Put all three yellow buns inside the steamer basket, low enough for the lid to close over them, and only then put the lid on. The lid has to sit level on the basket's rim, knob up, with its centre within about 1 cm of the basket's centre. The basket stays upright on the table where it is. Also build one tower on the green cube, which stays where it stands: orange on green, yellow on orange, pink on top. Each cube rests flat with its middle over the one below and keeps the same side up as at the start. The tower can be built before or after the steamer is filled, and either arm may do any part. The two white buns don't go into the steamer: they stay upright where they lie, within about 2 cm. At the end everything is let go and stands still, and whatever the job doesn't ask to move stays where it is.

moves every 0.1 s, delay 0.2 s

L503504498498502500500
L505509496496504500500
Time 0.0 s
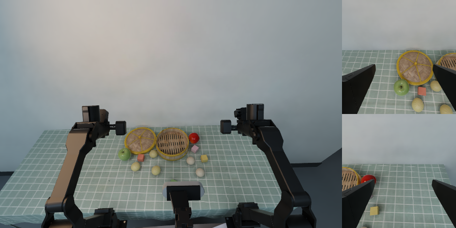C545 R576644376499564577600498502086 L424641372496565576600502503086

L516524487488511501500
L528538479481518501500
L536551473476523504500
L538555470475525505500
L529557477481519505487
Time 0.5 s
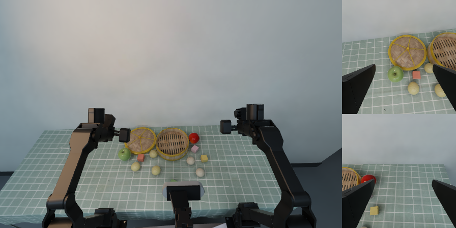C545 R576644376499564576600498502086 L433651366508578562599502485086

L519557484487513504487
L508556494494506503500
L503555499497502501505
L500555502
L500555502
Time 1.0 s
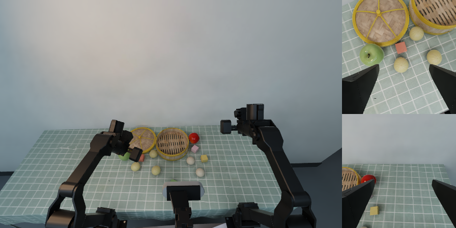C545 R576644376499564576600498502086 L444679356516592537592500460074

L501550501
L500545501
L500528501
L500515501
L500505501
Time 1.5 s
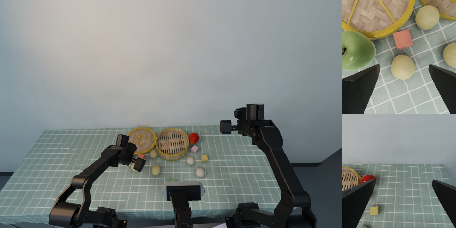C545 R576644376499564576600498502086 L443704357515592536592500460073

L500503500
hold
hold
L500503499
L500505499
L500515498
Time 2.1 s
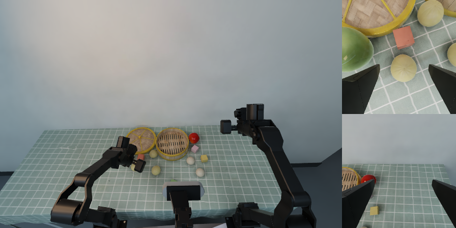C545 R576644376499564576600498502086 L443706357515592537592500460073

L500522500
L500526500
L500524500
L500517500
L500511500
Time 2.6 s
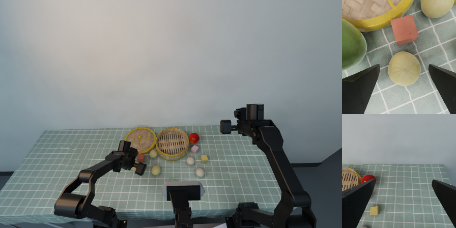C545 R576644376499564576600498502086 L443715356515592537592500460073

L500505500500501500465
L500503500500501500465
L500502499500500500479
hold
hold
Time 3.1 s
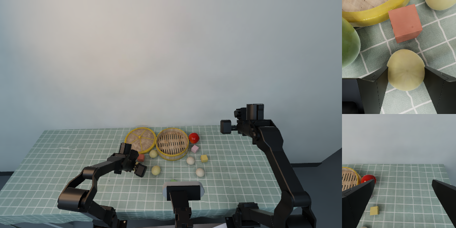C545 R576644376499564576600498502086 L443719356516592537592500460043

hold
L500500500500500500506
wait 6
L500496500
L500492500
L501475500
L502460502
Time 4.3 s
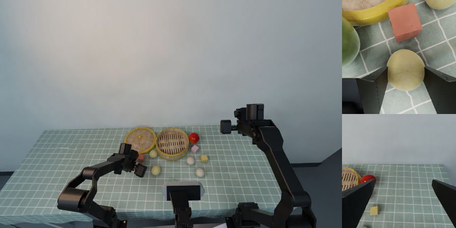C545 R576644376499564576600498502086 L443719356516592536592500460043

L514453508501502500500
L526455513
L544469523500504499500
L557482530501506499500
L563493533500507500500
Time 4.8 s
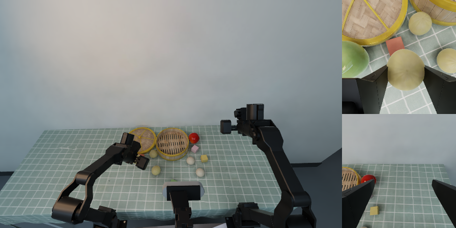C545 R576644376499564576600498502086 L451701360516592536590501457043

L564496533500506500500
L564496535501506499500
L565497535501506499500
L565496535501506499500
L565497534501506500500
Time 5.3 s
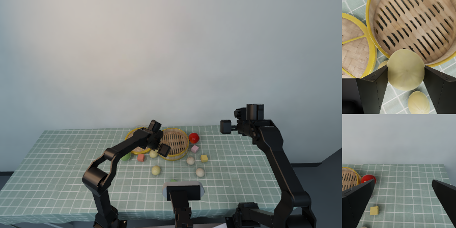C545 R576644376499564576600498502086 L481698378521592534585500448043

L555508528500505500500
L546518525500504500500
L527526516
L514528507
L504522502
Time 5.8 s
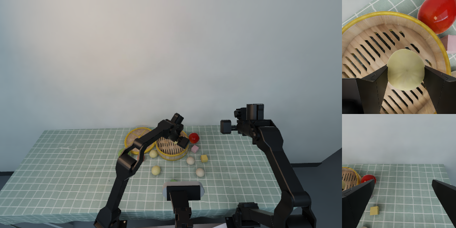C545 R576644376499564576600498502086 L508704392523592532580500440043

L502515501
L501505501501501500522
L501501501501501500522
L501500500500501500513
hold
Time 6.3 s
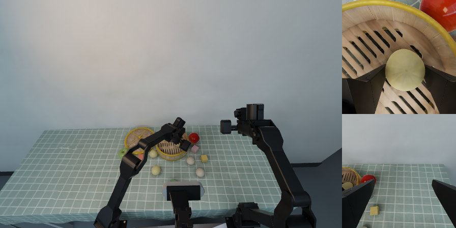C545 R576644376499564576600498502086 L509713393523592532580500440060

L502499500
hold
hold
L500494500
L500490500
L500475499
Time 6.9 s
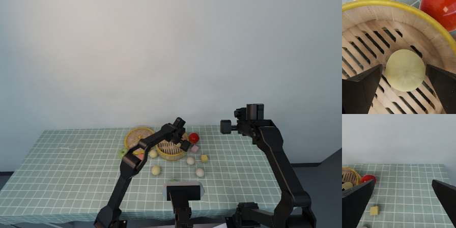C545 R576644376499564576600498502086 L510713394523592532580501440066

L500465498
L494470491501499499508
L488482485500499499508
L476496471499498500505
L467500459499497500500
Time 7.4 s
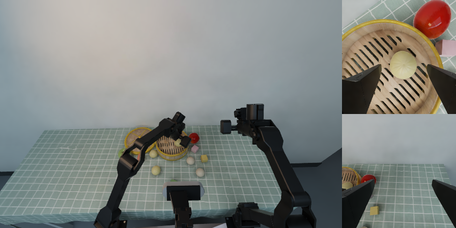C545 R576644376499565576600498502086 L508700392524592532580501440072

L460503452500496500500
L457503451500496500500
L457503450500496500500
L457503449499496500500
L461511455499497500500
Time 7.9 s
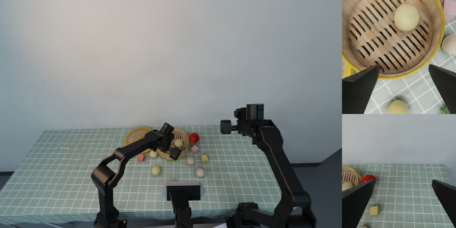C545 R576644376499565576600498502086 L491699370522592533583500444074

L467520461500497500500
L479521476
L490518487
L497509495
L499503498
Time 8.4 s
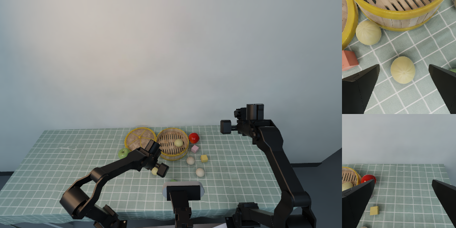C545 R576644376499565576600498502086 L475705351520592535586501449074

hold
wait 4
L500504500
L501509499
L501521499
L501530499
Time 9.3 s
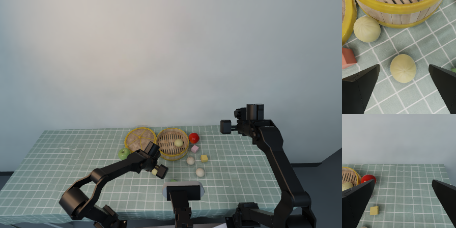C545 R576644376500565576600498502086 L475708351520591535586501449074

L500528500
L500519500
L500510500500500500465
L499506499499500500465
L500502500500500500479
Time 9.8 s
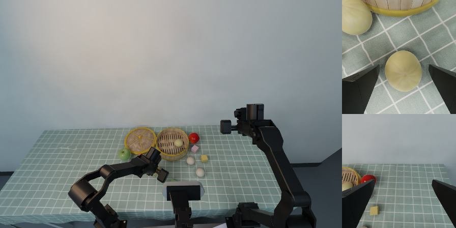C545 R576644376500565576600498502086 L475718350520591535586500449067

hold
hold
hold
L500501500499500500507
L499497500
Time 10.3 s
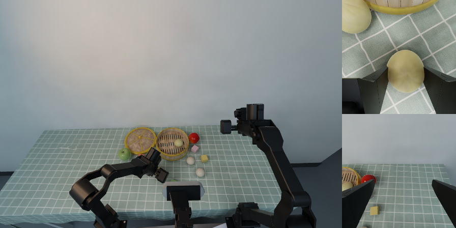C545 R576644376500564576600498502086 L475719350520591535586500449042

L500493499
L499477500
L501463501
L505452514
L508448526
L515457545501499500500
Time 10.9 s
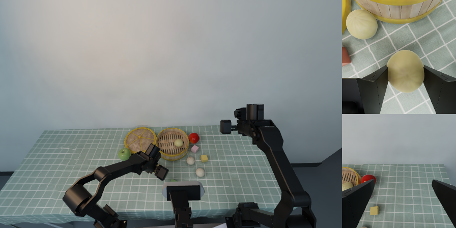C545 R576644376500564576600498502086 L475709351520592534586500449042

L520469558
L523491566501499500500
L523508567501499500500
L523525567
L523531567501499499500
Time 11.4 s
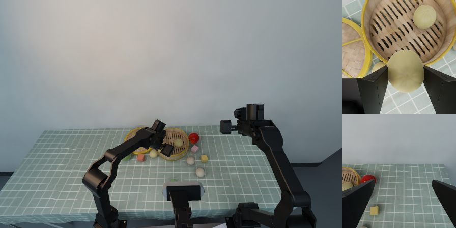C545 R576644376500564576600498502086 L484696377519592535587501450042

L518529553
L514524538
L508515520
L503510508
L500505502500499500523
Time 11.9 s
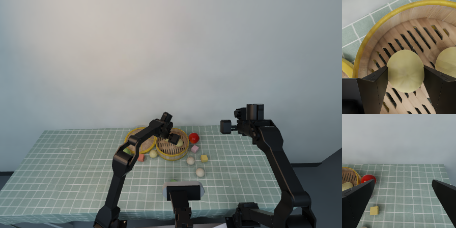C545 R576644376500564576600498502086 L492711403519591536587501451042

L499503501500499500523
L499501500500499500513
hold
hold
hold
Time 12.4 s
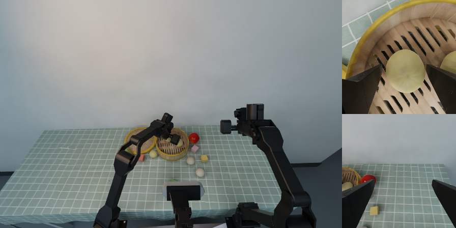C545 R576644376500564576600498502086 L492713404519591535587500451066

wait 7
L500495501
L500491500
L500476500
L499464499
L492470493499498500489
L486480489499497500489
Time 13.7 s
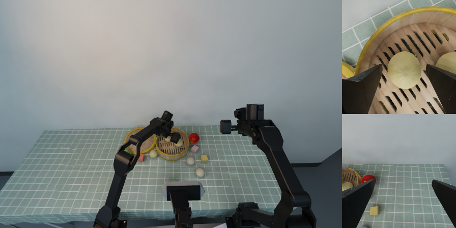C545 R576644376500564576600498502086 L492707404519591536588500452066

L470495478498493501500
L458500470497490501500
L449503464496487501500
L448502462496487502500
L447502461496486502500
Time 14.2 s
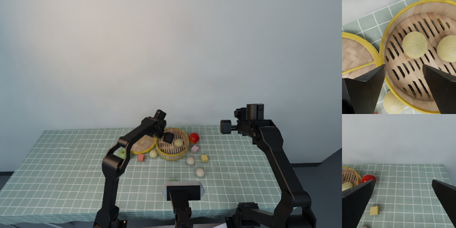C545 R576644376500564576600498502086 L479699394514593535592500462054

L447502461496486501500
L453510466496488500500
L460519471497490500500
L474521482498494500500
L487517491499497500500
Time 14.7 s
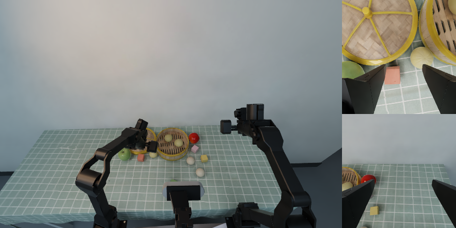C545 R576644376500564576600498502086 L454701375505595531599500484054

L497508497
L499503499
hold
hold
L500503500
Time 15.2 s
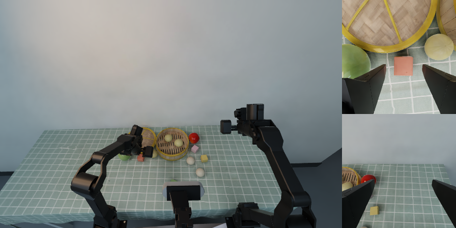C545 R576644376500564576600498502086 L449707370503595530599500488054

L500508499500501500500
L500518500
L501527500
L500524501
L500517500
L500509500500501500460
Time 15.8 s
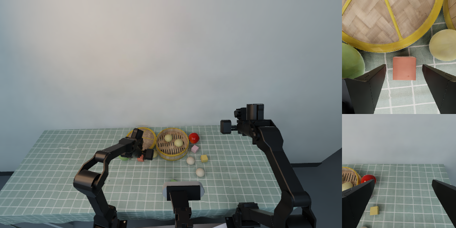C545 R576644376500564576600498502086 L449714370504595530599500488054

L500504500500501500460
L500501501500500500472
L500501500500500500484
L501500501500500500484
L500501499500500500484
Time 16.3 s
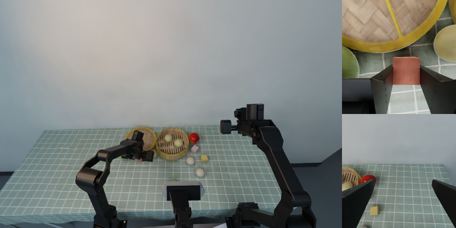C545 R576644376500564576600498502086 L449717370504595530599500487029

hold
hold
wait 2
R496503500498499500500 L500496500
R494507498495499500500 L500491500
R480521495485498500500 L503475497
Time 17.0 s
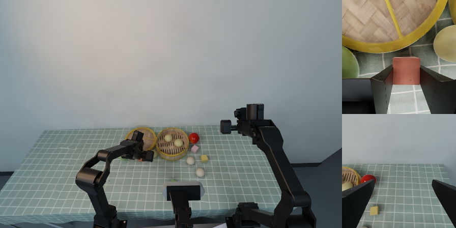C545 R576644376499565576600498502086 L449717370504595530599500487029

R468533493477496500500 L506462495500501500490
R456547490468495500500 L519465484500503500490
R452552489464494499500 L530474473500504500490
R454554489466495498469 L543487461500505500490
R460554490471496498469 L548496456500506499490
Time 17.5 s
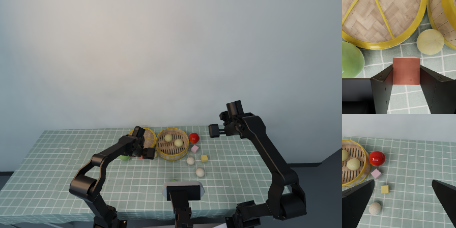C545 R561659372496588548600499509086 L455705366505595529599500484029

R475553494482497499483 L551501453500507499490
R487553498491498499505 L550500454500506500490
R496554500496500500500 L550500454500506500490
R499553501 L550500453500506499490
R500547501 L545499459500506499490
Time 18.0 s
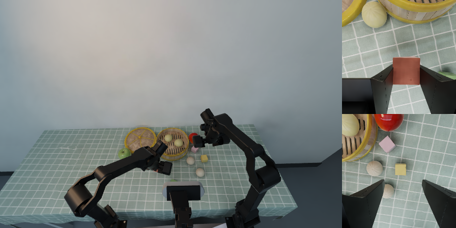C545 R548686368498599514599500515054 L479703345508595529596500473029

R499541501 L540499464500505500490
R499526500 L526499478
R500514500 L514499488500502500490
R500505500 L504500497
R501503499
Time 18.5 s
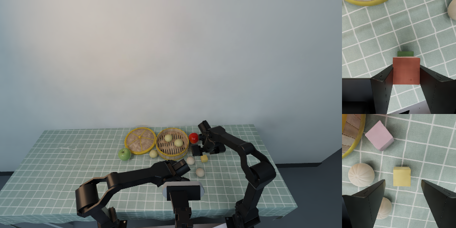C545 R548706368498599513599500515054 L498702328510595529594500466029

hold
hold
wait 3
R500502500 L501502504
R500504500 L504504509
R500515499 L505511509
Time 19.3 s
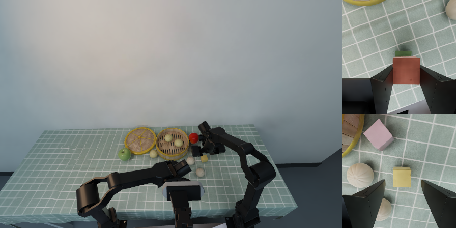C545 R548707368498599513599500515054 L499703328510595529594500465029

R500523499 L504516505
R500526500 L501514502
R499524501 L500511500
R500517500 L500506501500500499522
R500511500 L501502501500500499522
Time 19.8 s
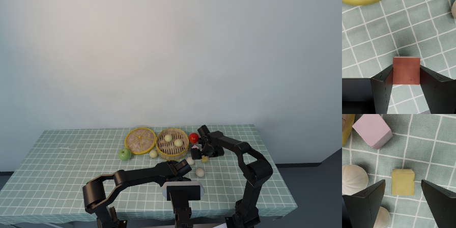C545 R548715368498599513599500515054 L500708331510595529594500465029

R500505500501500500460 L501500500500500500518
R500503500501500500460
R500501500500500500473
R500501500500500500485
R500500501500500500485
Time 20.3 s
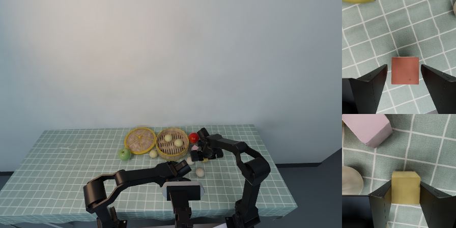C545 R548719368498599514599500515028 L500709331511595528594500465050

R501501500500500500485
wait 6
L500494500
L500487500
L499475500
L499467500
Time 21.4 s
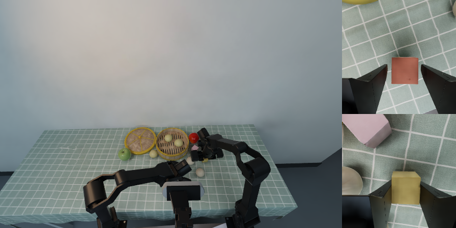C545 R548719368498599514599500515028 L500708331510595529594500465050

L497476504500503500518
L495490508500506500518
R500496500 L483500525501518501509
R500492500 L475499540501529501500
R495475497500497500490 L466500553501538503500
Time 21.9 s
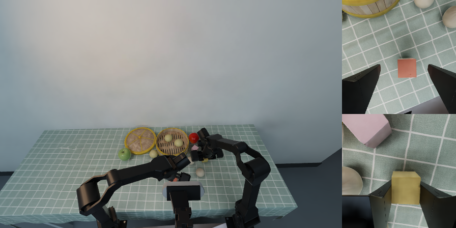C545 R548719368498599514599500515028 L498698334512595528591500459070

R490461494500494500490 L464498558501541503500
R473453481501483500490 L462499560501542503500
R459451470501474500490 L461499559501543503500
R446464461501466500490 L464502553500539503500
R442477458500463500490 L468503548500535503500
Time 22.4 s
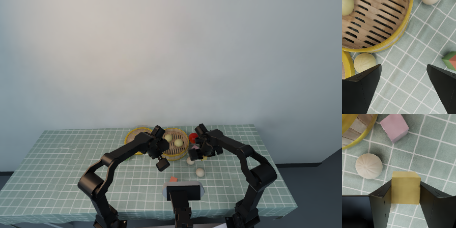C545 R541704362496599513595500530028 L480698360524596513546501411068

R440491456500462500490 L480505531500523502500
R440495456501462501490 L490506517501512501500
R445499459501465501490 L498506505500504500500
R449499463500468501490 L499503501
R468499476500480500490
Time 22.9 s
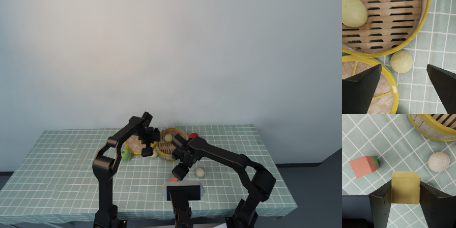C545 R513696340489599508558500581028 L469701377525597501506500400068

R482499487500489500490
R493498497500496501490
R497498499
hold
hold
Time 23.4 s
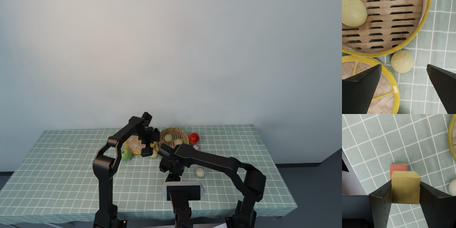C545 R502696331487599504535501594028 L469701377526597501505500400068

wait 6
R498502499 L500501500
R496502498 L500504500
R495508496 L500513500
R496513496 L500521501
R498515498 L500528501
R499514499 L501531501
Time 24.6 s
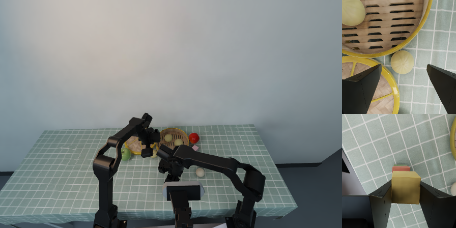C545 R500698330486599505535501594028 L469704377526597501505500400068

R500510499 L501527501
R500506500 L500522501
R500504500500499500524 L500514500
R500502500500499500524 L500509500
R501502499500500499519 L500504501500500500471
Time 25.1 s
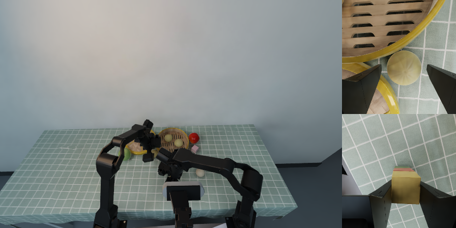C545 R499702330486599505535501594029 L469717377526597501505500400068

R501501499 L500503500500500500471
L500501500500500500484
hold
hold
hold
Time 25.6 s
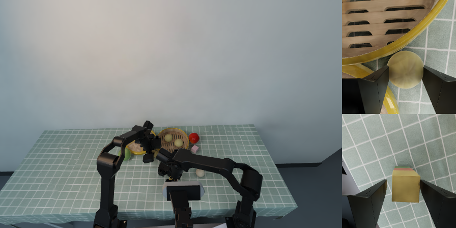C545 R499703330486599505534501594049 L469718377526597501505500400042

L500501500500500500507
R500495500 L498499500
R500489500 L497497499
R501477500 L497495498
R501467499 L496492498
R503475502500501501506 L497491499
R505489504500501501506 L499491500
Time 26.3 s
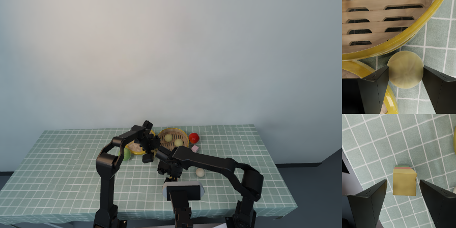C545 R499697330486599504534500594049 L468717376526597501505500400042

R518499515501503501500 L500479501
R529499525501506503500 L500467500
R542500536502509504500 L500456499
R548501541502510504500 L500452498
R552501544503511504500 L505455501500497500500
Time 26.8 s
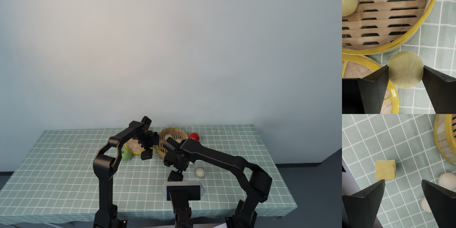C545 R508692338484598507541500591055 L467707376526597501505500400042

R551500544503511504500 L508461502500494500500
R551499544503511504500 L524482508500483499500
R551499545503511504500 L536499512500474499500
R546508540503510504500 L547517516499466498500
R541516536503509503500 L550527518499463498500
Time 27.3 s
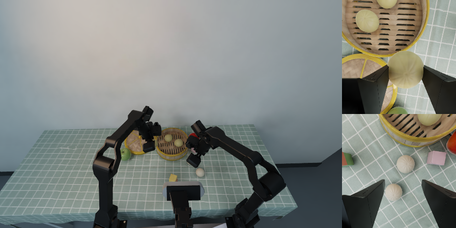C545 R533692361479597515558500582055 L473691379525597505520500402042

R525519522502505502500 L541532516500469498500
R513518511501503501500 L532534512500476499500
R503511503 L516529507500488500500
R501503501 L507524503500495500500
L501514501
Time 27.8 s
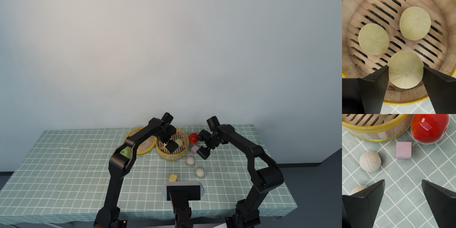C545 R547699373477595521566499575055 L493705385519597517565500424042

L500509501
L500505500500500500523
L501501501500500500523
L501500501500500500513
hold
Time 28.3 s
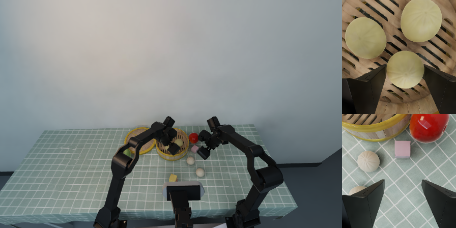C545 R547699373477595521566499575055 L493711386519597518567500426060

hold
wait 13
L500495499
L500490500
R495499505 L499472500
R492500509 L498457500
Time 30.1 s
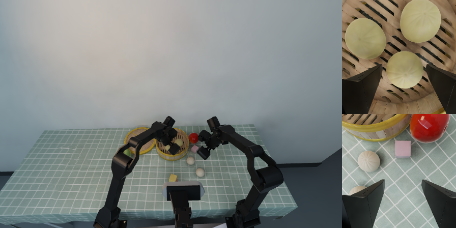C545 R547699373477595521566500575055 L494711386519597517567500426066

R479503521 L483462507502495499474
R471506531 L469476512502491498474
R475508526 L449491521502486497488
R486509515 L437497526503482497509
R496506505 L430500528503481497500
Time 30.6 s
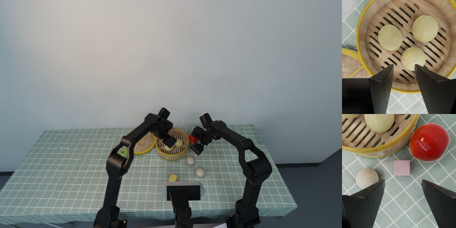C545 R538701382477595521566500575055 L485696389519596521573500432037

R498502502 L430500528504480497500
L436500527504482498500
L441501525504484498500
L461505516502489499500
L480508509501494499500
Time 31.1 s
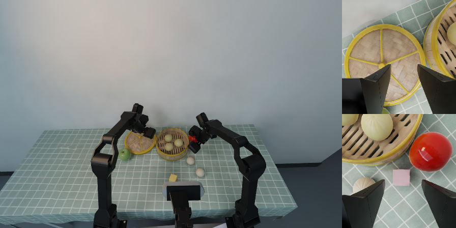C545 R536703384477595521566500575055 L452696402514594532591500459039

L494506503
L498502501
hold
hold
hold
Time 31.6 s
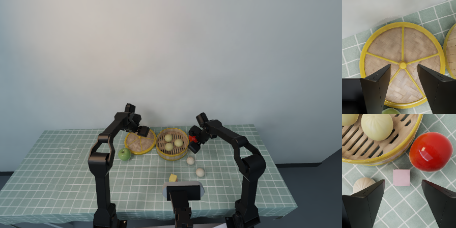C545 R536703384477595521566500575055 L443698405512593535594500467039

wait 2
R500504499 L500504500
R500506500 L501509500
R499518500 L500520500
R499528500 L500530501
R500532500 L499528501
R500530500 L500520500
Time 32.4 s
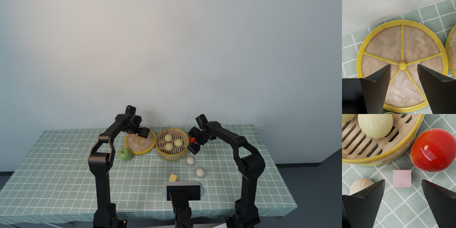C545 R535708384477595521566500575055 L443703405512593535594500467039

R500521501 L500510500500500500460
R500514500 L500506500500500500460
R500506500500500501460 L500501500500500500475
R500503500500500500460 L500501499500500500489
R500500501500500500473 L501501500500500500489
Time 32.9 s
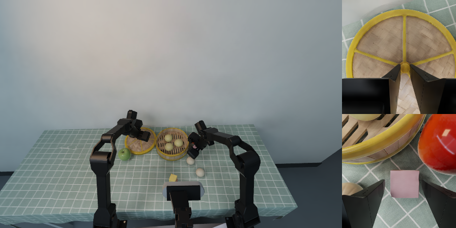C545 R535719384477595521566500575047 L443710405512593535594500467011

R500500501500500500483 L501501500500500500489
R499500500500500500484
R500500499500500500484
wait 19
R500496501 L500498502
R500492500 L499497505
R500475500 L499493506
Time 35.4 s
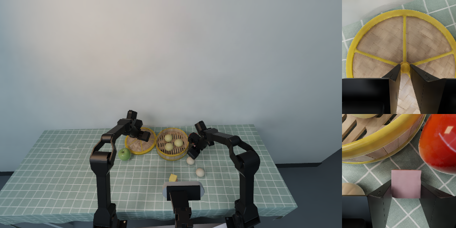C545 R536719384477595520566500575030 L444710405512593535594500467011

R500461500 L499490507
R497449496 L499489504
R493445490501498500490 L499489502
R480444472501494500490 L500476500
R470446456500491500490 L500461499
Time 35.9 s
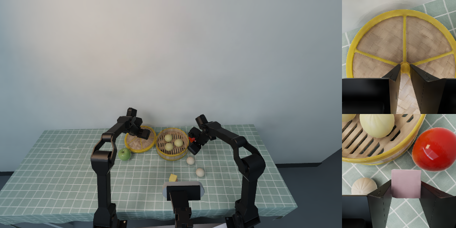C545 R535703383477595520566500575030 L443708407512593535594500467011

R462457443499488500490 L500454500
R460466440500488500490 L499456499
R458482439500488500490 L506471497
R458493438500488501490 L513484496500501500490
R462507444499489500490 L534495491500503500490
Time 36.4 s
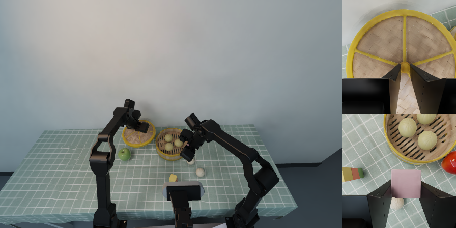C545 R519681359473595516552500586030 L443690407512593535594500467011

R465514449500490500490 L551498486500504499490
R478518467500493500490 L563498483500504499490
R488519482500496500490 L566497482500504499490
R496511495 L568498482501504500490
R498503498 L568499482500505500490
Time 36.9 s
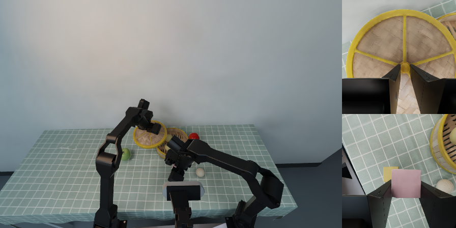C545 R504686335471595511537500593030 L466688402515593534592499461011

L561499484500504499490
L554501485500503499490
L534504491
L518505496
L505503500
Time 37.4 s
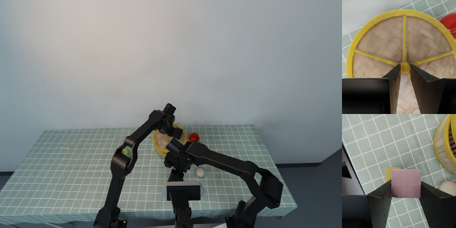C545 R503687334471595511536500593030 L496689394517593533589499455011

hold
L500498501
hold
hold
hold
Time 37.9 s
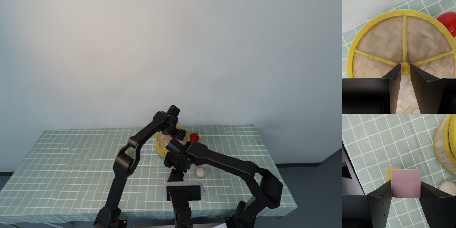C545 R503687334471595511536500593030 L499691394517593533589500455011

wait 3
R498502497 L500502500
R496503493 L500505500
R494509490 L500511500
R493513489 L500513501
R496514494 L500509501500500500523
R499514498 L499504501500500500523
R501510500 L499502500500500500521
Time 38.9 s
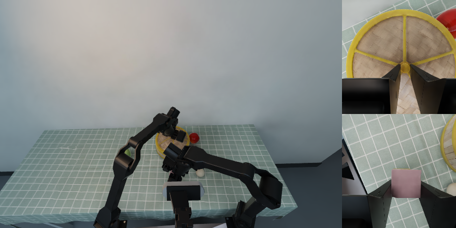C545 R500691330471595511536501593030 L499694394517593533589500455011

R500507500 L499502500
R500504500500500500522
R500502500500500500522
R500501500500500500518 L500502499
hold
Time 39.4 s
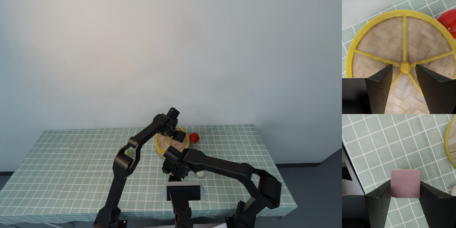C545 R500694330471595511536501593042 L499695394517593534590500455034

hold
hold
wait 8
R500497500 L499496501
R500494500 L499494500
R500479500 L496480499
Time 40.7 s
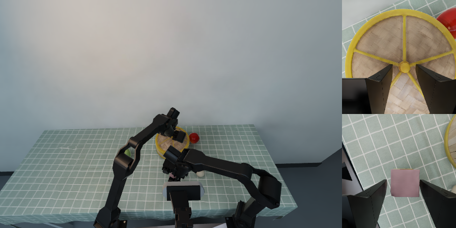C545 R500694330471595511536501593049 L499695394517593533589500455034

R501466501 L493468497500499500500
R503457499501500501521 L477460493501496500536
R506457497501501501521 L463457488502494499536
R521470487502504505509 L448470484502491499523
R535482479503507508500 L440482482502490499500
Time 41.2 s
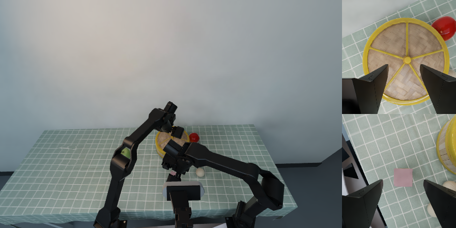C545 R501680329471595511536500593067 L493681392516592535591500458058

R543493475504509509500 L436495481502489499500
R545497474506509510500 L436499481503489499500
R532501481504507506500 L437502480503489500500
R517500490502504503500 L437501480503490500500
R506499497 L443502483503491500500
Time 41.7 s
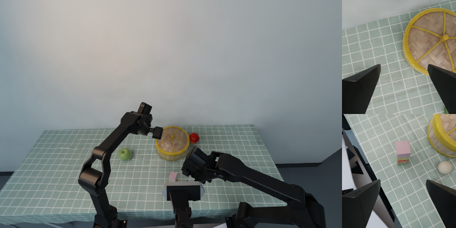C545 R519674319460589521547500588068 L463674382510590541597500476071

R502500499 L450501485503492500500
L469501491501495500500
L484500495
L495499499
hold
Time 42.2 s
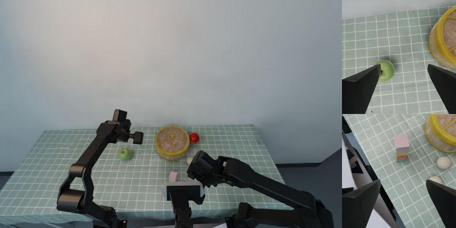C545 R522674318459588523549500587068 L440674375505589546599501488071

hold
hold
hold
hold
hold
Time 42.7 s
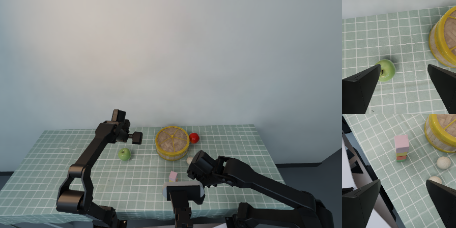C545 R522674318459588523549500587068 L439673374505589546599500488071

hold
hold
hold
hold
hold
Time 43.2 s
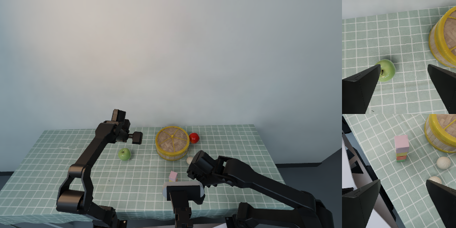C545 R522673318459588523549500587068 L439673375505589546599500488071

hold
hold
hold
hold
hold
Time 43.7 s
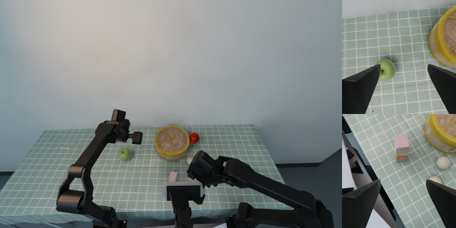C545 R522673318459588523549500587068 L439673375505589546599500488071

done
